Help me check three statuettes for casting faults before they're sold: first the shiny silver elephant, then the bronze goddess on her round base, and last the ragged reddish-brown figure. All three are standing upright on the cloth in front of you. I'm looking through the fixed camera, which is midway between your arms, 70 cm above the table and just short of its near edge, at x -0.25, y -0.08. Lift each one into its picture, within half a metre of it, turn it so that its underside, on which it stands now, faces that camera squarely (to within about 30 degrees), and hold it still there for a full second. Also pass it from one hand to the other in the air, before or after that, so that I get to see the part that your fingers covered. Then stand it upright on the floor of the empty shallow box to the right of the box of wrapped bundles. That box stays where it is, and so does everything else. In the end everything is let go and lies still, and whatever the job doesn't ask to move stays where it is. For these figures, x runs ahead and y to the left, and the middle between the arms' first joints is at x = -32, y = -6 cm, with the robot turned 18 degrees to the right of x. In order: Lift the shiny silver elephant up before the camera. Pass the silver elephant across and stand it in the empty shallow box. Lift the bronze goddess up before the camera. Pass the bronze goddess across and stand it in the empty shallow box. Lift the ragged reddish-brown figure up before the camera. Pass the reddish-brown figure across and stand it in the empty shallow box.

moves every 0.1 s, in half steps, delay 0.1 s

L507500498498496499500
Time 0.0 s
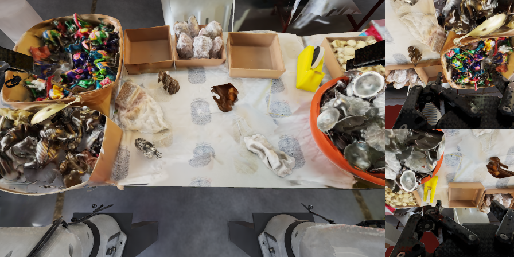C565 R593573319500588548400499501088e574529170 L410574317499588548400498501088e422531167

L515500494496492499500
L549500485487474494500
L576500474481458487500
L604512467475446487500
L611528465471438484500
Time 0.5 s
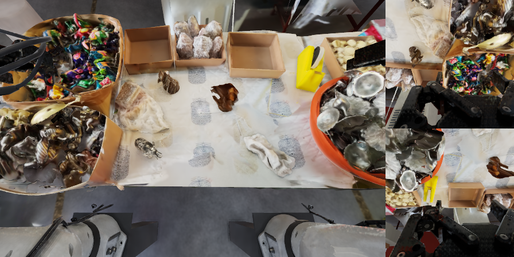C565 R593573319500588548400499501088e574529170 L422575313495593538403504477088e426529169

L619562463470436484500
L619582465471436484500
L612600465473440485500
L608604466475442486500
L581604476481458487500
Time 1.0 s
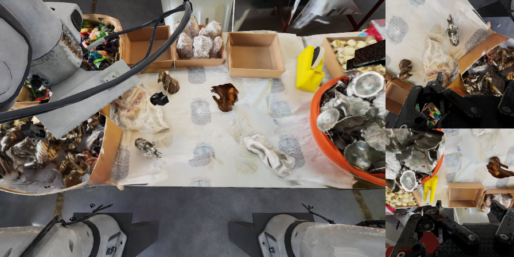C565 R593573319500588548400499501088e574529170 L452594303496600508433504426088e436521178

L557604487488472492500
L525606495495484496500
L511608499
L505594504
L505580504
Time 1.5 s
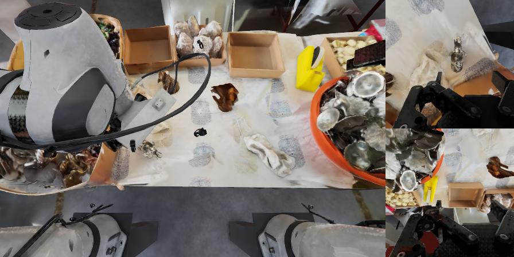C565 R593573319500588548400499501088e574529170 L461622300500600500448499415088e439514189

L503548503
L502526501
L502506501
hold
hold
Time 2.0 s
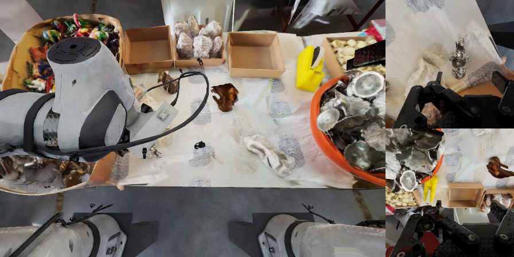C565 R593573319500588548400499501088e574529170 L462631300500600500448500415088e439511196

hold
L502510501
L500518500
L499544502
L499564502
L501580503
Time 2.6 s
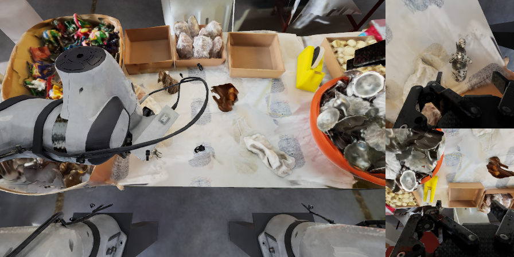C565 R593573319500588548400499501088e574529170 L462637300500600500448500415088e440509201

L501578504
L501564504
L501554503
L499536502
L499524502
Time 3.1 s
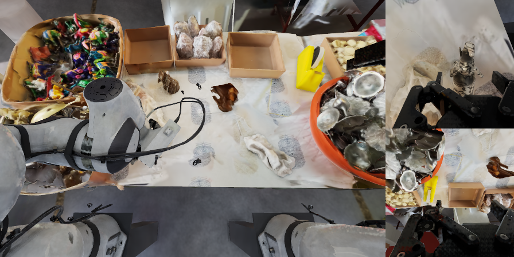C565 R593573319500588548400499501088e574529170 L462654300500600500448500415088e441504223

L499510502500500500460
L500504500500500500460
L502502501500500500460
L500500500500500500460
L500500500500500500460
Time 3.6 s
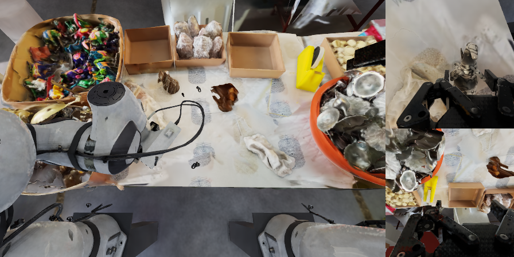C565 R593573319500588548400499501088e574529170 L462656300500600500448500415063e440504228

L500500500500500500460
L500500500500500500460
L500500500500500500460
hold
L500498500
L500476500
L500454500
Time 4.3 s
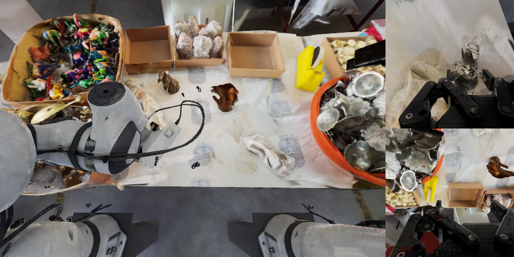C565 R593573319500588548400499501088e574529170 L462656300501600500448500415059e440504225

L502412501e512522361
L503390499500504500490e509536345
R491502501500494500500 L512376508500522500490
R484504505500490500500 L522380518498540499490
R446514516503468503500 L534386537498568499490
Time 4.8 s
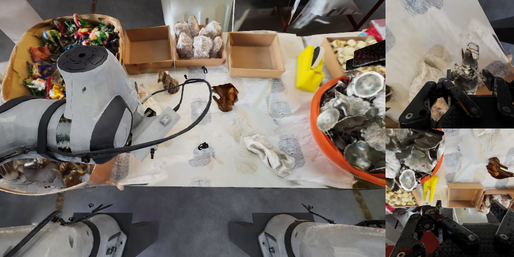C565 R592573320499588548400500498088e577529171 L464632301500600501438501421059e441510199

R416524525504448506500 L541386549497588501490
R386534534505434510500 L548410552498596499490
R378534538506426508500 L550434554497598501490
R372534538506422506500 L549470556498600499490
R374532539504422506500 L550484554497598501490
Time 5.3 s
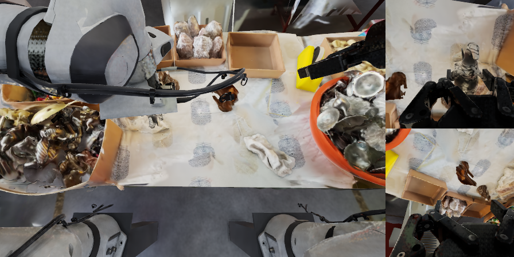C565 R566581326470585543416498445088e596524180 L476609314500600500400500496059e435507207

R374530539504422508500 L550496554498598499490
R373530540504422508500 L550496559500600500490
R376532539506424508500 L551496557500600500490
R378530540504426508500 L549496556500598500490
R398524534502438507500 L545496555500592500490
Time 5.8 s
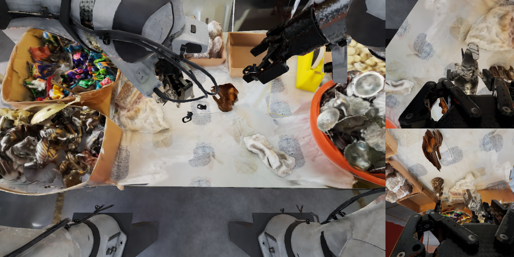C565 R533590334444582514475499403088e611512215 L489608328500600500439500579059e434503228

R419518530503450505500 L543496550500586500490
R457510515501472504500 L531494533500560500490
R483506507499488502500 L518494521498538499490
L505494510500518500490
L503496505
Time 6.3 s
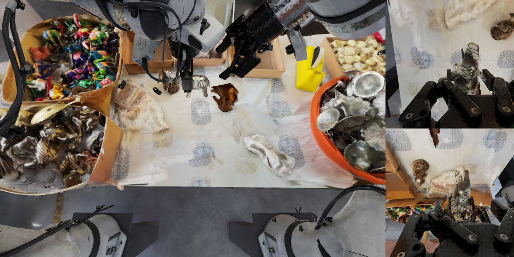C565 R518594339440580497506500400088e604507236 L497608338500600500493500600059e436504241

hold
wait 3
R496504501
R489510501
R475532500
R462552500
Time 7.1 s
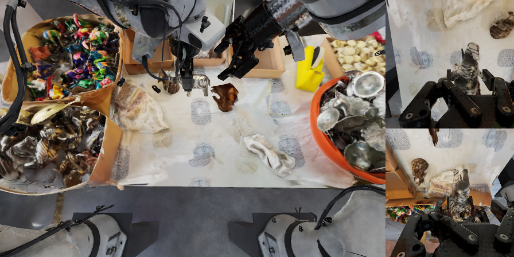C565 R517595339440580496506500400088e603507237 L498608338500600500493500600059e436504242

R458562501
R460556501
R470540501
R479530501
R489516503501500503460
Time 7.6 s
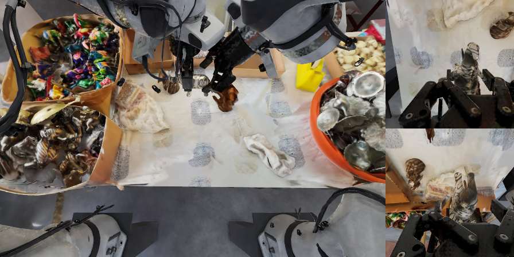C565 R507608338440580496506500400088e594505244 L497608338500600500493500600059e436504242

R495510503499500502460
R499504502500500500460
R500502500501500498460
R500502500500500500460
R502502501500500500460
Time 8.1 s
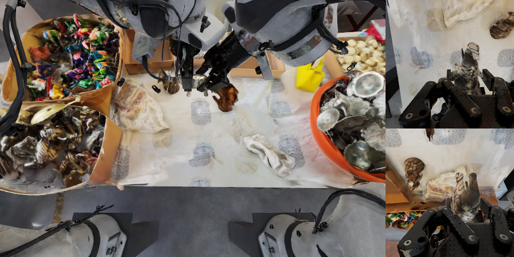C565 R506609338440580496506500400052e592505245 L497608338500600500493500600059e436504242

R501502503500500500460
R501502503501500498460
R501502503501500498460
hold
L503500499500502500530
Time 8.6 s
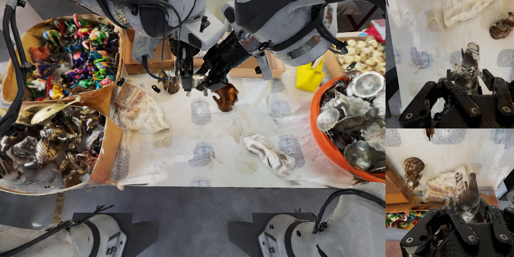C565 R506609338440580496506500400048e591505245 L497608338500600500493500600059e436504242

L503500499500502500530
L501498498500502500530
L496498499500498500521
R499496497 L485470499500498500512
R499496497 L479442499
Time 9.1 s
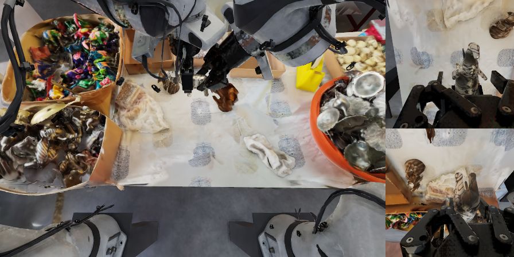C565 R506610339440580496506500400048e591505245 L497607338500600500493500600087e436504240

L467416498
L463416498
R502496494492500499490 L446450503
R501490490482502498490 L434478508
R502476482458502493490 L407500514498504499500
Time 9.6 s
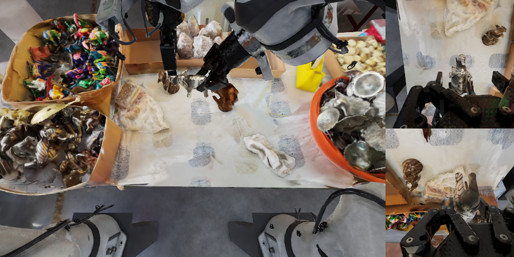C565 R506609337440580493506496400048e589505246 L486589338500600500493500600088e433503232

R502468475440502489490 L389496516499506497500
R500458473428502487490 L381492516497526491494
R497460476430504490490 L391494513494546485494
R497476484456500494490 L441500508495528490500
R497472484452502493490 L467500506494544485500
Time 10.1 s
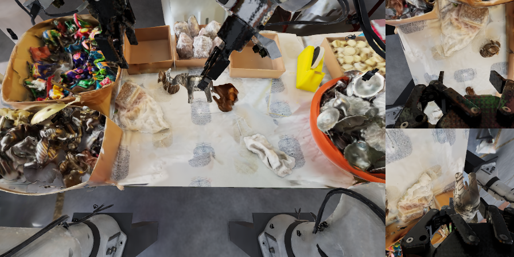C565 R507601329447570453500444417048e565507253 L459588342506600497513503599082e429503229

R500454468434506491490 L476498503490576478500
R504448470421502491490 L466498508486582472500
R497460476424502488490 L480500508488578473500
R492452468423504490490 L508500502493554483500
R497446472423506490490 L504500501495532490500
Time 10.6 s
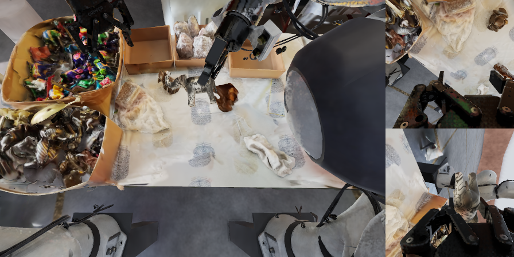C565 R507591320450534420489406467048e547520270 L454588342518597481569502572082e427503237

R500452473423506490490 L497498501497514495500
R497458472423504490490
R493456470423506490490 L501504503
R495454471423508490490
R497454472425508490490
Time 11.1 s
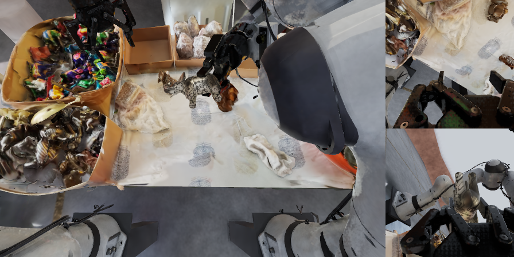C565 R508578311447479418477410538048e546528280 L454587342519596477576501565082e427503240

R497456472429506492490
R494468479448506491490
R496476488464506494490
R497486497484502497490
R496494499
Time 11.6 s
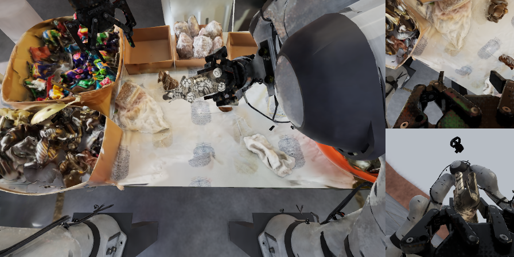C565 R508570306441447439473441576047e549525278 L454588342519596477576501565082e427503240

R496502501
hold
hold
hold
hold
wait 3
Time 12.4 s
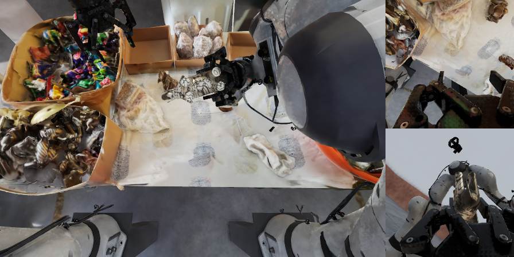C565 R507570306441447439473442577047e549524278 L454588342519596477576501565082e427503240

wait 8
R504504508503502499490
R506508515508502496490
R522526543528504486490
R535542566543506478490
R554554591558506471490
R556562598562508470490
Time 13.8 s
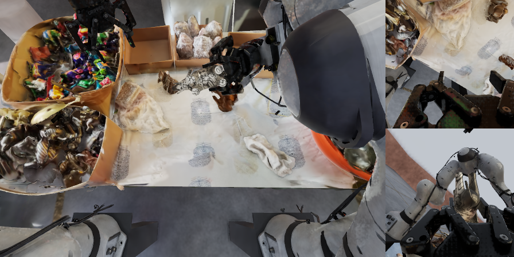C565 R512576317433469433470428563047e551526280 L454588342519596477576501565082e427503240

R556570600568506467490
R554566600566508467490
R557566603566508467490 L504500508
R557564603565510469490 L506500515
R555566602566508467490 L515500549
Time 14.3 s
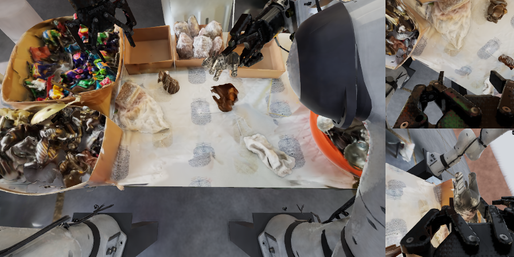C565 R527594345427532440449416517047e554526283 L454588343519596478576500565082e427504243

R554566600566510467490 L523500577
R553564602566510467490 L533520605
R556564600567510469490 L535538612
R557564601568510467490 L533568616
R557564603566510467490 L533586616
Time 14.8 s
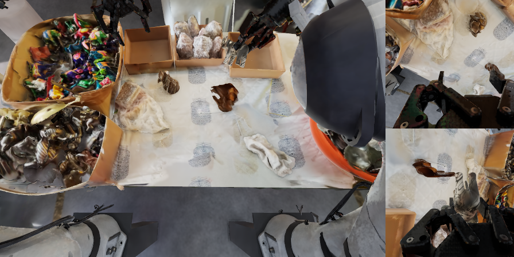C565 R541611374441578482426438475047e551522277 L461594366519596478576500565082e430511264

R555562602565510469490 L528598595
R557562607567512469490 L523596579
R559560603565512469490 L511584544
R552560599562510470490 L504578520
R536542577547506480490 L499550504
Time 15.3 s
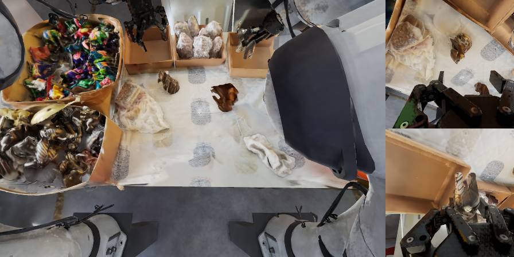C565 R556627401467587538410484459047e544523273 L467620386519595477576501565082e433526286

R530528556532504485490 L497528501
R515504532517502493490 L498506499
R508498515508502496490
hold
R506496502
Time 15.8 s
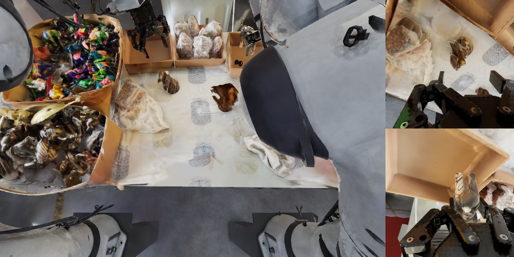C565 R560633410476580555408500460047e541529278 L467626386519596477576501565082e433528288

R506496502
R506498502
hold
hold
hold
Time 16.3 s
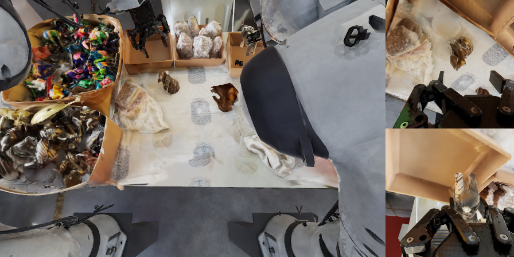C565 R561632410477580555408500460047e541529278 L467626386519596477576501565082e433528288

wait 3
R500508500 L501508498
R498518499 L503514497
R500548500 L509542492502494501500
R502572501 L513562487502492501500
R501584503 L516578482501492498500
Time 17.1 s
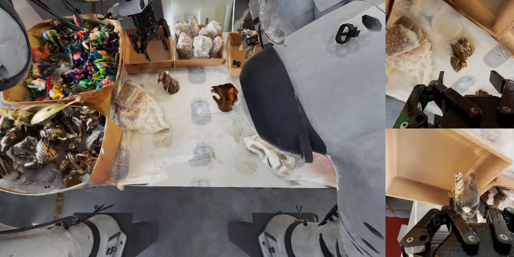C565 R561638410476580555408500460047e541531280 L468631384519596478574501567082e433528288

R501576504 L518572485501490498500
R499558504 L514560488501492498500
R501550503 L512552489500494500500
R501532504 L510534495
R501522504 L507522498500496500500
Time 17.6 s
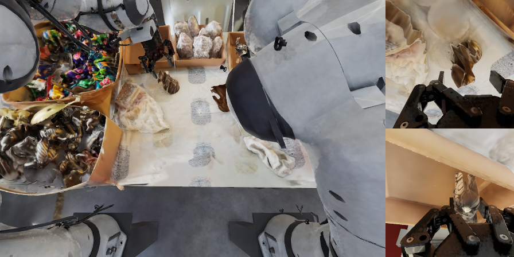C565 R561655410476580555408500460047e539539287 L471647380520596479570501572082e433530289

R501510503 L504508499500498500460
R501508503 L503504499501498498460
R502508501 L502502501501500498460
R502508501 L500502500500500500460
R502508501500500500521 L500500500500500500460
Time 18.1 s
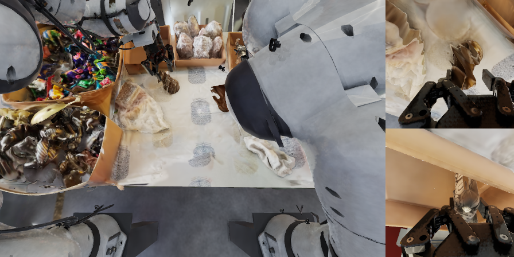C565 R561656410476580555408500460047e539541288 L472649380521596480569500573055e434530290

R502508501500500500521 L499500502500500500460
R502506501500500500521 L499500502500500500460
R500502500500500500514 L499500502500500500460
R502476494500500500505 L499500502500500500460
R505456485
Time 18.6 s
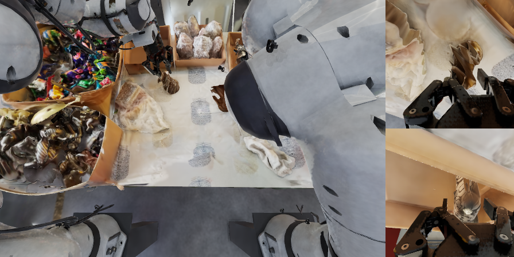C565 R561657410476580555408501460068e540540287 L472649380521596480569500573043e434530290

R510418470 L500494500
R513396460 L500490500
R512386456 L501458498
R512392456 L501428498
R497418446497492501500 L502394492
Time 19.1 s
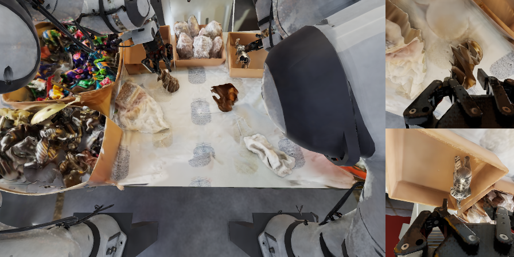C565 R564633404476579556408501460068e547524275 L472645380521596480569500572043e434528288

R480436439499484502500 L506384489498496499490
R454452415499472502500 L524382464500486500490
R436454401500462500500 L542382442500480500490
R425454389499458502521 L563386411500472500490
R429452388499458502521 L570390403500466500490
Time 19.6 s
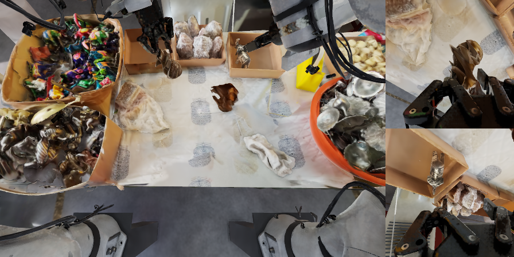C565 R553617385463579549421500439068e566508256 L479614372523596483560500580043e433516273

R430452387499456502519 L573416398500464500490
R428452386499456502510 L573440400500464500490
R429456388499456502500 L571478405500466500490
R427456390500456500500 L568494409503466499490
R429456395500458500500 L553502429503474499490
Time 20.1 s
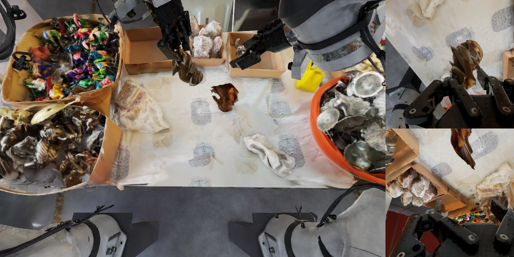C565 R533603357444577530452500412089e597505236 L498597347527596490531501595043e434505248

R431458395499460502500 L536500449502482501490
R451470419499470502500 L513500479500490500490
R464480442500478500500 L506500494
R485494470498488499500
R492498485
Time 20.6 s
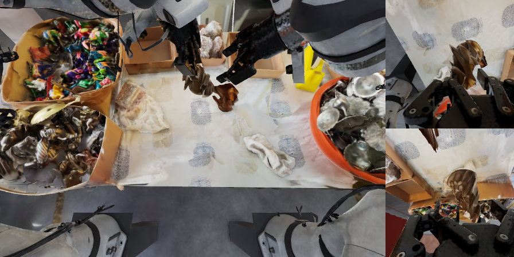C565 R519594337437576514479501402089e606508226 L505597338529596494520500598043e434503238

R502502494
R500502494
R500502494
R500502494
R500504494
R499502496
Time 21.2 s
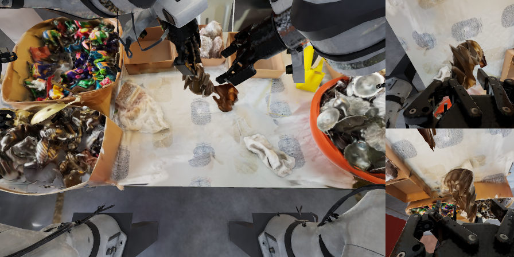C565 R519594337437576513480500402089e606508226 L505597338529596494520500598043e434503238

hold
hold
hold
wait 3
R496506501
R491512503
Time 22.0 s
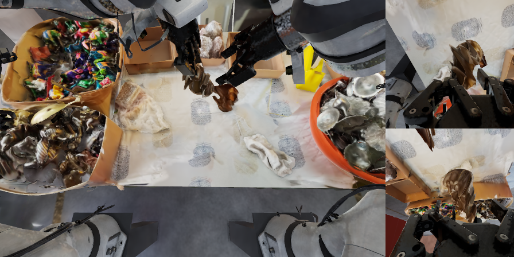C565 R518594336437576513480500402088e606508227 L505597338529596494520500598043e434503238

R475532506
R460550512
R453558514
R457554515
R468536513
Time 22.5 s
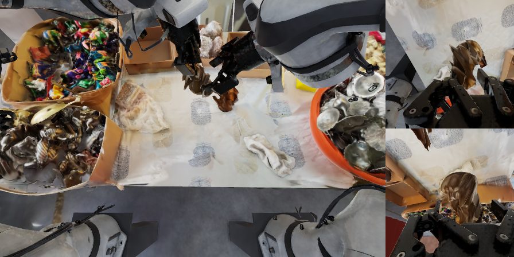C565 R510604337437577512480500402088e601506234 L505597338529596494520500598043e434503238

R477528511
R487514506502500501460
R492508504502500501460
R499502504500500500460
R499502502500500500460
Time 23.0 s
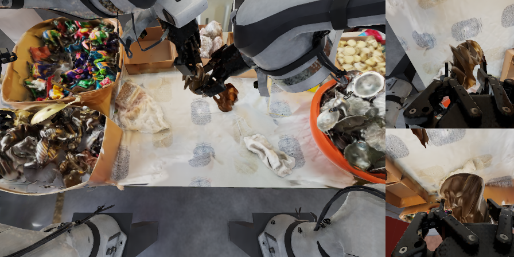C565 R506609338437577513480500402071e595505240 L505597338529596494520500598043e434503238

R501502503500500500460
R499502502500500500460
R499502502500500500460
R499502502500500500460
R500502500500500500460
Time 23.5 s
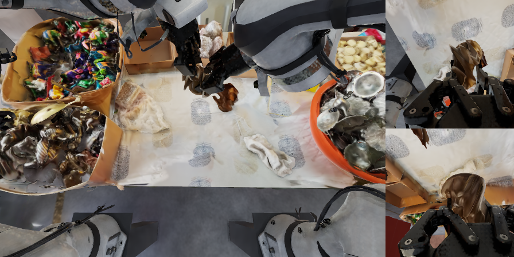C565 R506609339437576513480500402054e595505240 L505597338529596494520500598043e434503238

hold
L500500500500500500540
L500500500500500500540
L500498500500500500540
R499496504 L497500497499500502531
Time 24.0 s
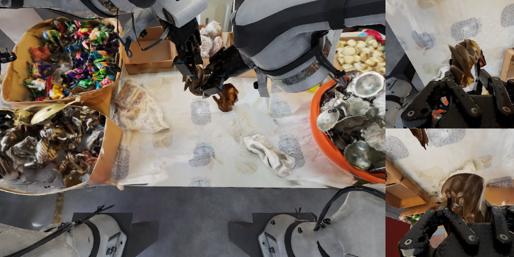C565 R506610338437577513480500402054e595505240 L505596338529596494520500598056e433503238

R499494504 L479476501499500502522
L460450506499500502513
L442430509
L439430507
R498494493491500501490 L432464507
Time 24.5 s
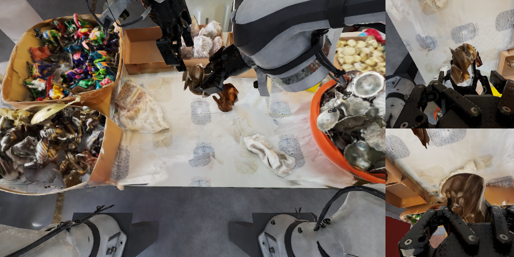C565 R506610339437577513480500402054e594505240 L497585339529596494520500598083e432503234

R497490489481500500490 L424494507
R501474479458500499490 L403518506500496500500
R501466471439500499490 L386520507500492500500
R499456466427498499490 L379518504500472500476
R499456466423498498490 L385520504500454500476
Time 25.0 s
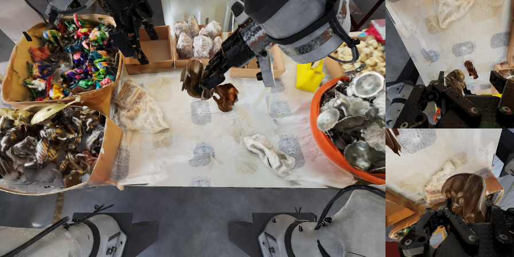C565 R505604332436575486480465408054e589505242 L472584342529596496513500599081e429503228

R495456463420498499490 L412516505502448501479
R495454465420498499490 L434512502502450501489
R496454467422498502490 L468506500500470500500
R497452465422498502490 L487506500500488500500
R497452465420500501490
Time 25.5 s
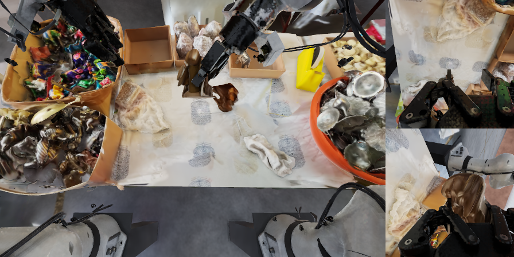C565 R504592321436546438481413455054e563509257 L454587343529596507476500597058e428503220

R497450465420500499490
R497450465422500502490
R497450465422500502490
R497452465420500501490
R494452467420500501490
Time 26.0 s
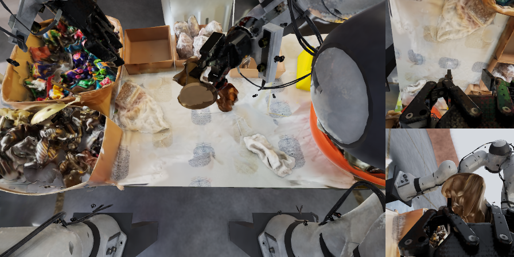C565 R503578310436492423481405526054e552518271 L454587343529596507475500597058e428503220

R494454467424502500490
R495456469429502500490
R499466477445502501490
R498474487462502500490
R499488496482500498490
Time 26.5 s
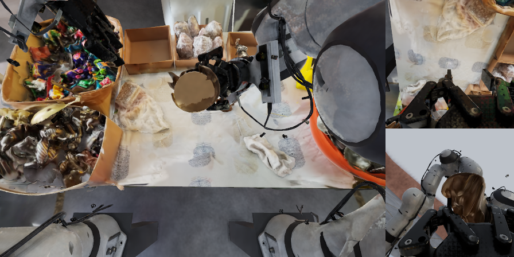C565 R502568303436449442483436575054e553518272 L454587343529596507475500597058e428503220

R501492498494500500490
hold
hold
hold
hold
hold
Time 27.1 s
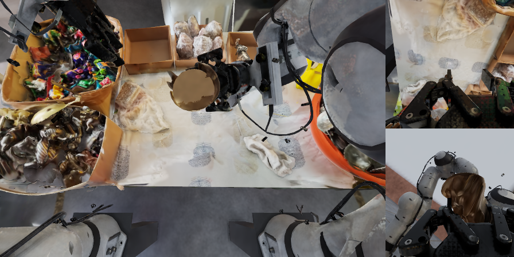C565 R502567302436447445483440578054e554518271 L454587343528596507475500597058e428503220

hold
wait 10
R504504508504500499490
R508508513507500498490
R526524544523500493490
R539536567539502492490
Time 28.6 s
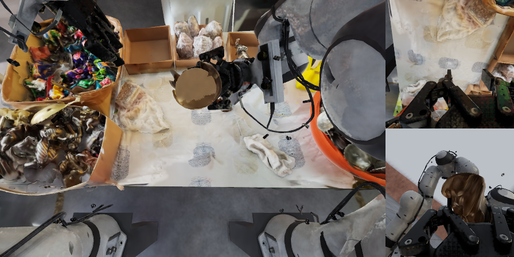C565 R503568305435450443482437576054e554519273 L454587343528596507475500597058e428503220

R555546594552502488490
R559550602557502487490
R563554605557502485490
R563552605557500485490
R561554604557502485490 L508500501
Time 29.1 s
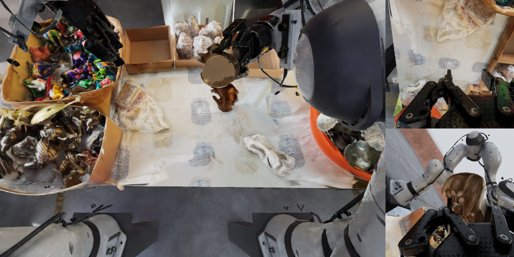C565 R518581330429489431476411539054e556527285 L454587343528596507475500597058e428503220

R560554606557502485490 L516500503
R560552606557502485490 L549500510
R562554607557502485490 L579500515
R560552606557502485490 L611500522
R558552605557502485490 L616500523
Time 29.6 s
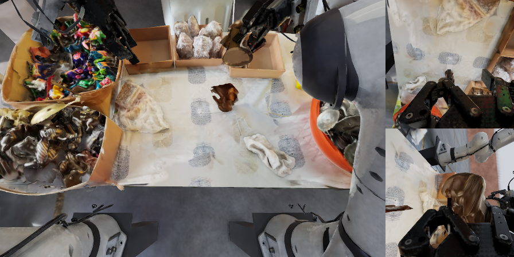C565 R534595358428535440464407489054e562534293 L466587345528596507475500597058e429503224

R559552608557502485490 L620506525
R559552608557504485490 L620512525
R559552608557504487490 L618542526
R559552608557504487490 L618566526
R557550607557504485490 L616592525
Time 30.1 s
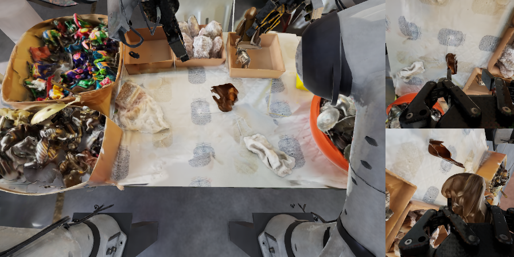C565 R551609387433569472452431446054e564537295 L498593351528596507475500597058e434504239

R557550609559504486490 L615598527
R555550609559504488490 L594598522
R557550609557504487490 L573594520
R556548607557506487490 L534568511
R552544603554506488490 L515544505
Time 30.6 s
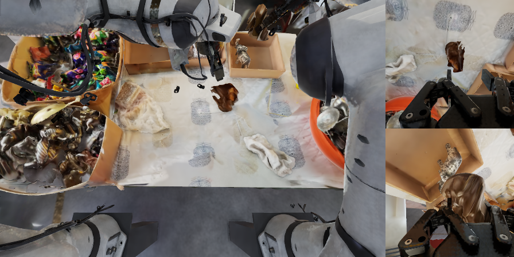C565 R567622416443581515443475422054e564539297 L523619356529596507475500597058e440511262

R536530575540504492490 L499516502
R526522555527502494490 L498504499
R512504529516500497490
R503498516507500498490
R497496503
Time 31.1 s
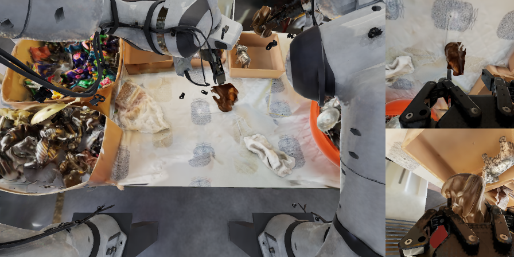C565 R575629430448577538441500420054e565543300 L524623356528596507475500597058e441512265

R499496504
R499498504
R499498504
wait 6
R500508500 L502508501
R500516500 L506516502
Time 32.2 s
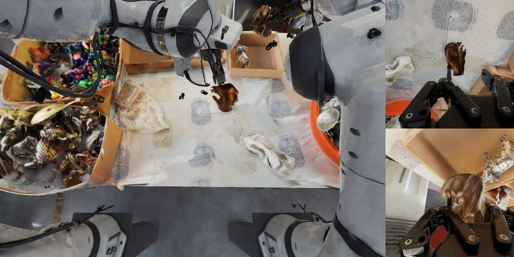C565 R575629431448577538441500419054e565544300 L524623356528596507475500597058e441513265

R503548499 L513542504
R503572499 L522564509
R504590499502502501490 L526576511
R501584503 L523574512
R501570503 L520560511
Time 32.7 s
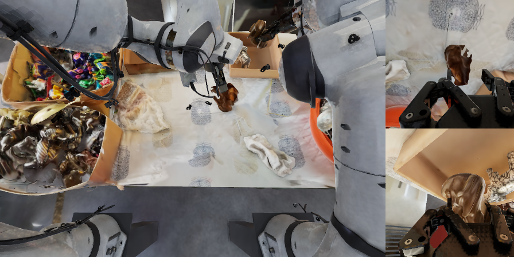C565 R576645430449577539440500420054e565550303 L528637357529596507475500597058e444518273

R501564503 L518552510
R503548503 L512534508
R501538503500502500490 L506524506
R499518502 L503510505499500502460
R500510500 L503506503499500502460
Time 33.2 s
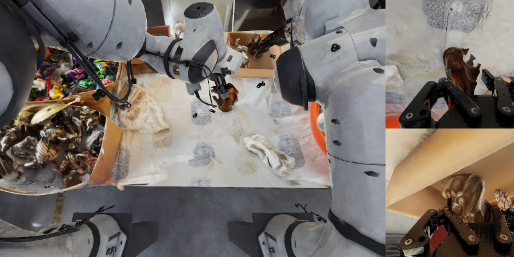C565 R576659430449577539439500421054e566557306 L531647358528596507475500597057e447523279

L503502503500500500460
L499502502500500500460
R497500501501498503519 L499502502500500500465
R497500501501498503519 L500502500500500500474
R502498501500500500519 L500502500500500500484
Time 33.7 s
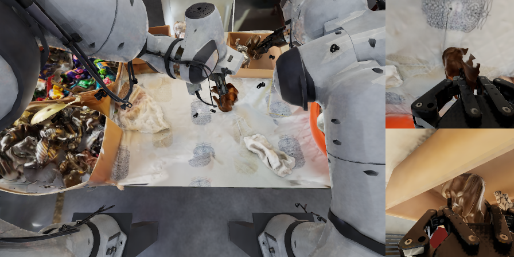C565 R576660431449576539439500421057e567557307 L531647358528596507475500597016e447523279

R503498499500500500513 L500502500500500500486
R504480493 L500502500500500500486
R511460487 L500502500500500500486
R523420476 L500498500
R529400469 L500496500
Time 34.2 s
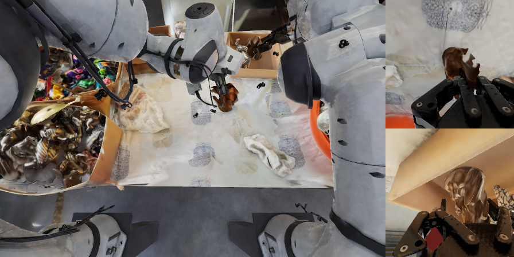C565 R578653430449576540439501421073e568553305 L531647358528596507475500597015e447523279

R530388466 L500466500
R530390468 L500438500
R513412460 L497398497
R498430455496496499500 L492382493498502499490
R462458431497490497500 L464378482498514499490
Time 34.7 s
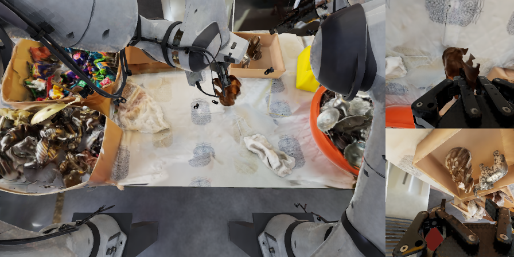C565 R584626423448576540440501420073e570535294 L531633359528596508475500597015e444518272

R438466412499488497500 L440380472497526501490
R422470392499486497516 L406388459498534499490
R421466388499486497516 L394392451500542500490
R420464390498484499514 L395424449498540499490
R422466390501486498505 L407448455498536499490
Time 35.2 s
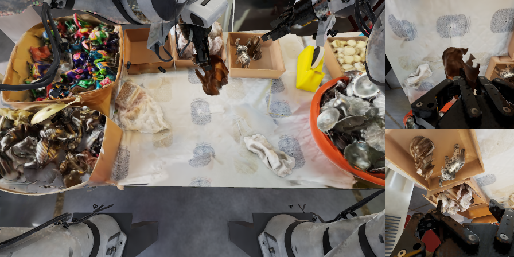C565 R567616399445577532450500413086e568517275 L511603350529596499504500600015e436507252

R422468390499486497500 L444482473499524497490
R421466388499486497500 L466494482500514500490
R420464390499484497500 L490500491500506500490
R422466390499484497500 L496498494
R420466390499486497500 L498498499
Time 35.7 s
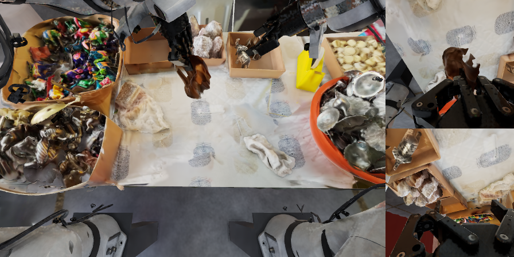C565 R545606372441578524463500407089e579505249 L500599345529596494520500598015e434504243

R422468392501486498500 L499498497
R422468392501486498500 L499498497
R425468395499486497500 L499498497
R436472412499488497500
R448478426499490497500
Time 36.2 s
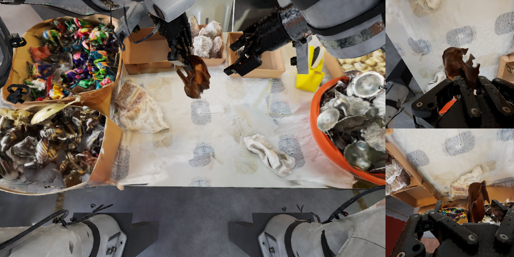C565 R524596344439578515476500403089e592504228 L500599345529596494520500598015e434504243

R474490458501494498500
R487496477
R500500494
R500502494
hold
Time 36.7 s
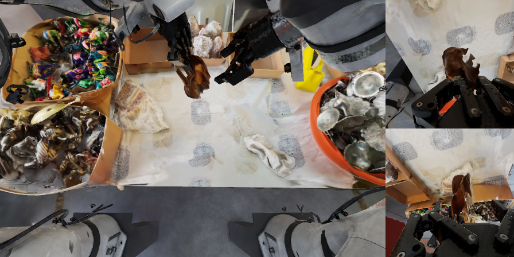C565 R518594337439578513480501402089e595505222 L500599345529596494520500598015e434504242

hold
hold
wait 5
R496506501
R491512501
R475532506
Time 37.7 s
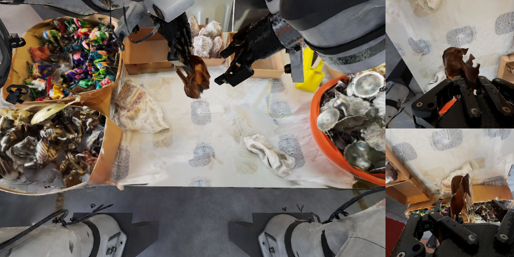C565 R518594336440579513480501402088e595505223 L500599345529596494520500598015e434504242

R460550512
R455560515
R457554515
R467536512
R473528510
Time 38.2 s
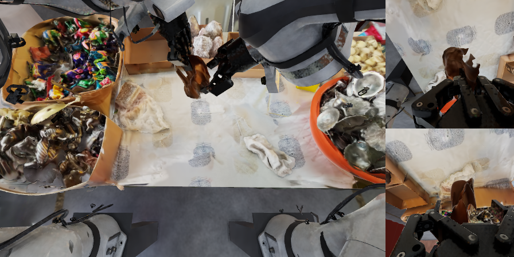C565 R509606338440579513480501402088e588503232 L500599345529596494520500598015e434504242

R487516508499500502460
R494508506500500500460
R499502504500498500460
R497500501500498500460
R497502501500500500460
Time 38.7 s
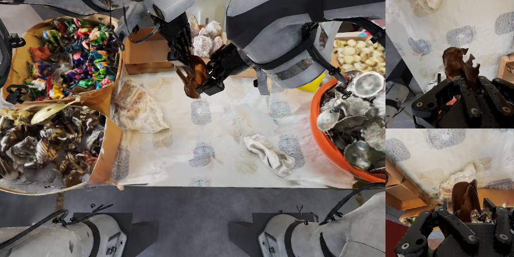C565 R506609338440579512480500402062e585503235 L500599345529596494520500598015e434504242

R499502504500500500460
R497502501500500500460
R497502501500500500460
R498502499500500500460
hold
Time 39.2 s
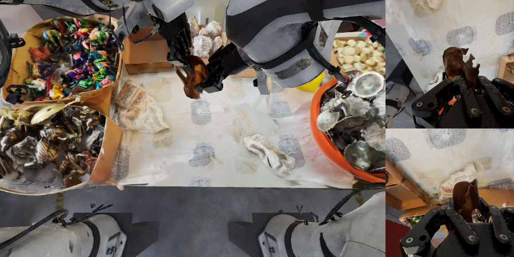C565 R506609339440579513480500402048e584503236 L499599345529596494520500598015e434504242

L502498501500500500540
L502498501500500500540
L502496501500500500540
R501496503 L496500499499500502532
R503496503 L477476501499500502523
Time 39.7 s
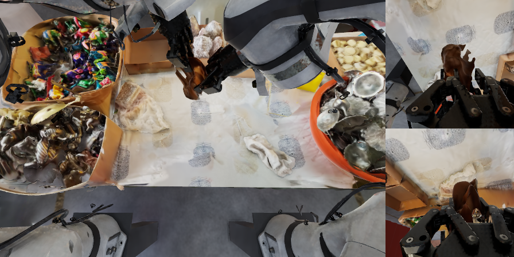C565 R506610339440579512480500402048e584503236 L500598345529596494520500598039e434504242

L460450506500500500514
L441428508500502500505
L441430506
R500494494491500501490 L433462499
R501490490481500500490 L425490492
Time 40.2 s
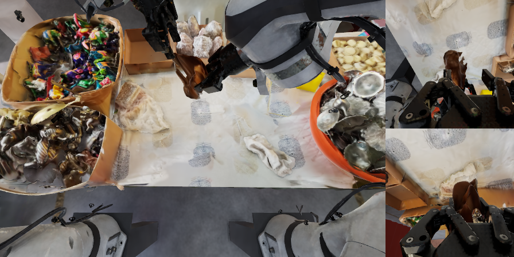C565 R506610338440579512480499402048e584503236 L488585347529596495520499598059e433503237

R502474482458500499490 L402512485
R502466473437500498490 L388514482
R504460470425498498490 L389512480498500499530
R504460470422498500490 L401512482498500499530
R500458466422498500490 L434508489500502500527
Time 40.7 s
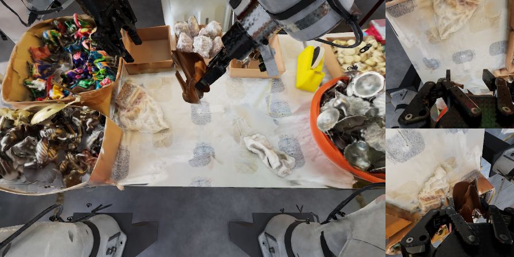C565 R506602330439574473480452415048e579504243 L462587344529596494519500598066e431503230

R498454468422498502490 L456506492499502502518
R500454468422498500490 L485502495499502502508
R499456470422498500490 L492502498
R499454470422500502490 L496500499
R500454468422500502490
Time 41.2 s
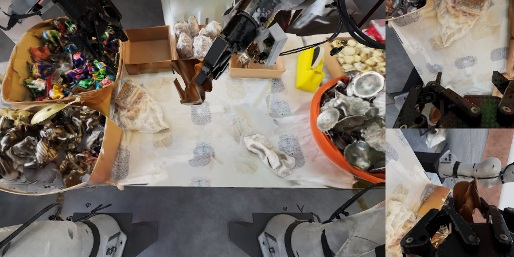C565 R506589320439536430481407469048e565511264 L454587343529596494520500598088e431503228

R502454469422500502490
R498454468422498500490
R497454470420500499490
R498456468420500501490
R499456470424502500490
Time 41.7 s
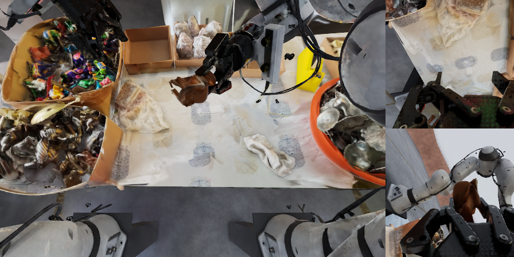C565 R507577311439479424481410540048e560519277 L454587343528596494520500598088e431503228

R499460472429502500490
R496468480448502500490
R497478484464500501490
R498488493484498499490
R498496499494500498490
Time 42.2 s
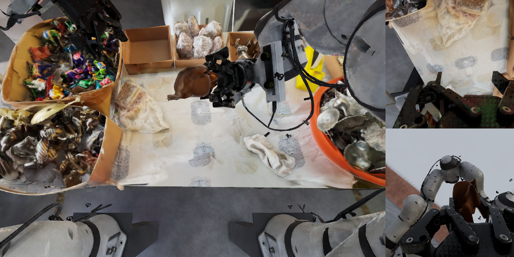C565 R506568305439445443483439578048e561519277 L454587343528596494520500598088e431503228

hold
hold
hold
hold
hold
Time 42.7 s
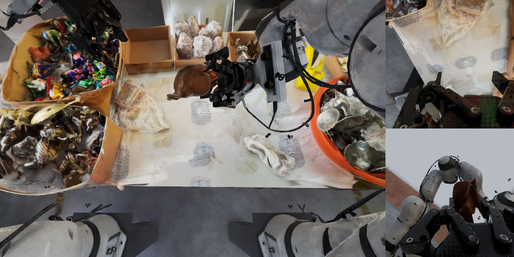C565 R506568305439445444482440578048e562519277 L454587343528596494520500598088e431503228

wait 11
R504504506503500497490
R511506512506502494490
R534520538523506480490
R552532561535510469490
R571540584550512457490
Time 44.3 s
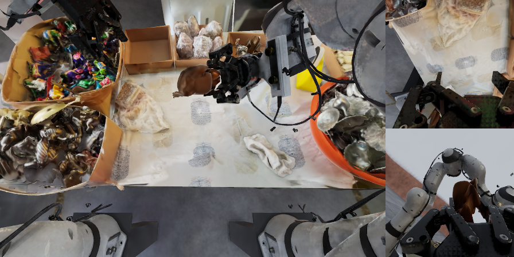C565 R510572311431457441479434572048e563518276 L454587343528596494520500598088e431503228

R574546589553512454490
R573554593556512451490
R573554593554514452490
R575554592554514452490
R575552592555514453490
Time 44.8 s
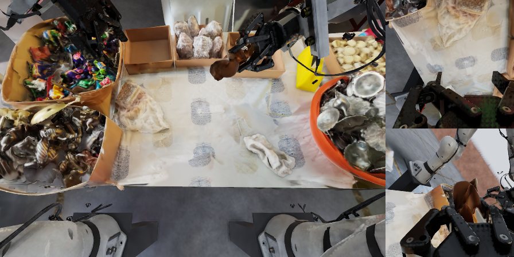C565 R529585336418521447454421540047e571515273 L454587343528596494520500598088e431503228

R574552594556514451490
R573552593554516450490
R574554594554514450490
R577554593555514453490
R576554594555516453490
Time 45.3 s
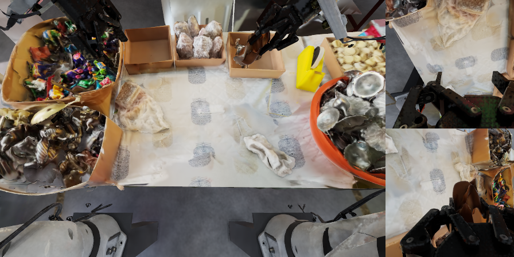C565 R549599363435574483424436510047e573510264 L454587343528596494520500598088e431503228

R576552594555516453490
R576552594554514450490
R578552597554516450490
R576550596554516452490
R576550596554514452490
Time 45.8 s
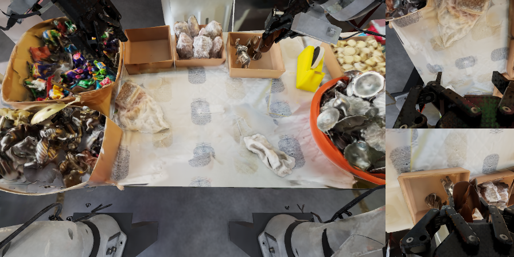C565 R570612390475591534404473500047e572509260 L454587343528596494520500598088e431503228

R560540581544512462490
R547532562535510469490
R526510536520504485490
R513498517508502494490
R503494505
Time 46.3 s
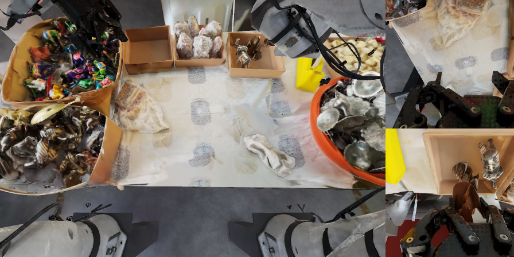C565 R582621405503579561400500505047e564515272 L454587343528596494520500598088e431503228

R501494503
hold
hold
hold
hold
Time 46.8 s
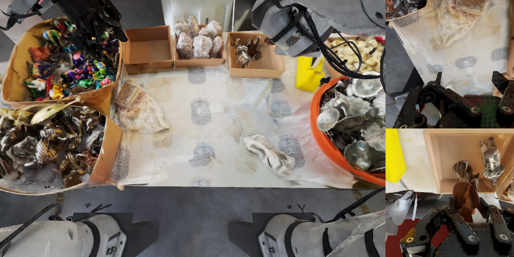C565 R583620406503579561400500505047e564515272 L454587343528596494520500598088e431503228

hold
R500508500
R500516500
R502550501
R504574501
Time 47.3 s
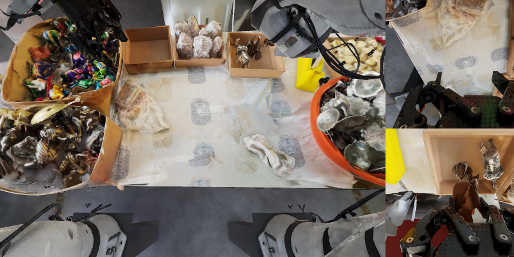C565 R582623405503579561400500504047e565516274 L454587343528596494520500598088e431503228

R503592503503498499490
R501584504
R501550504
R503558503
R497570501
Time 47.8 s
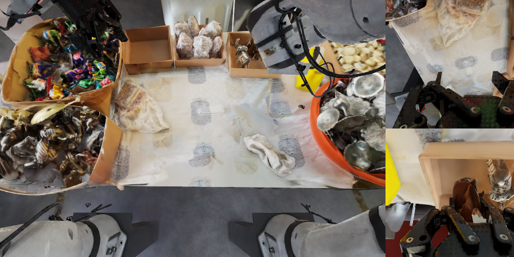C565 R583641405502579562400500503047e577524286 L454587343528596494520500598088e431503228

R501572503
R503560503
R494532504
R495518503500498500490
R502510501
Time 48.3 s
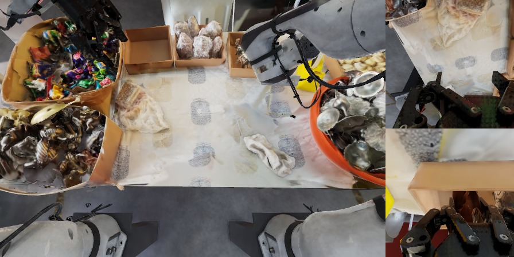C565 R583655405502579562400501503047e589534294 L454587343528596494520500598088e431503228

R504508501
R504506499
R504506499
R504506499500500500521
R504506499500500500521
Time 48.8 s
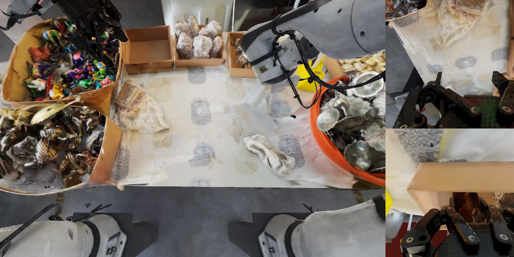C565 R583656405502579562400501502047e590534294 L454587343528596494520500598088e431503228

R503506499500502500521
R500502500500502500514
R496474494502500501505
R499456485
R500420466e461426439
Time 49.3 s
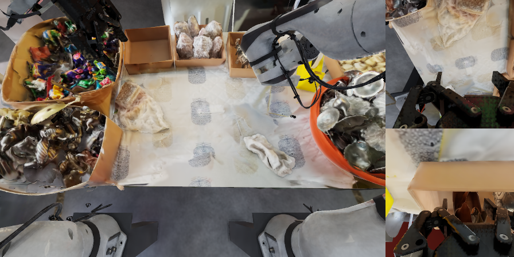C565 R583654405502578562400501503068e589533292 L454587343528596494520500598088e431503228

R497398459e436410418
R494388454
R497406459
R502446475
R501470484497500501520e463480465
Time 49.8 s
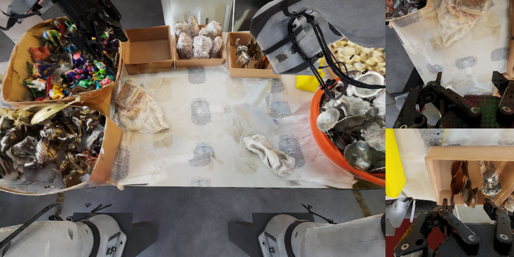C565 R582629396501578563400500502068e576515274 L454587343528596494520500598088e431503228

R502476486498502499521
R501478492500500500519
R498490493499500502509
R506506496
hold
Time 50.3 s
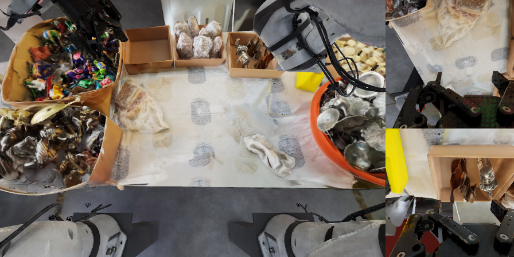C565 R583624394501578562400500502088e571512268 L454587343528596494520500598088e431503228

hold
hold
hold
hold
hold
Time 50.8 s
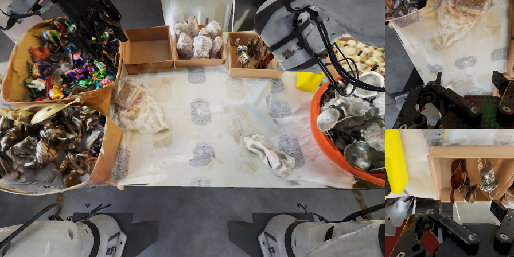C565 R583624394501579562400500502088e571512268 L454587343528596494520500598088e431503228

hold
hold
hold
hold
hold
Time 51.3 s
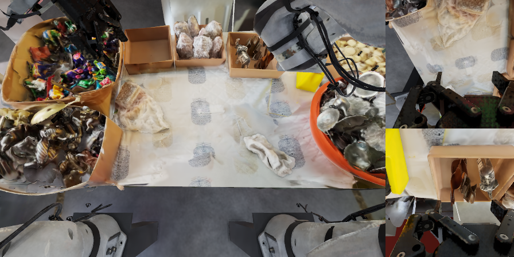C565 R583624394501579562400500502088e571512268 L454587343528596494520500598088e431503228

hold
hold
hold
hold
hold
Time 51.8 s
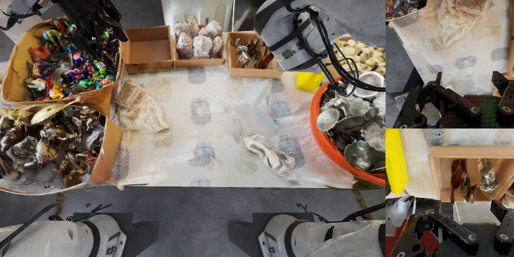C565 R583624394501579562400500502088e571512268 L454587343528596494520500598088e431503228

done
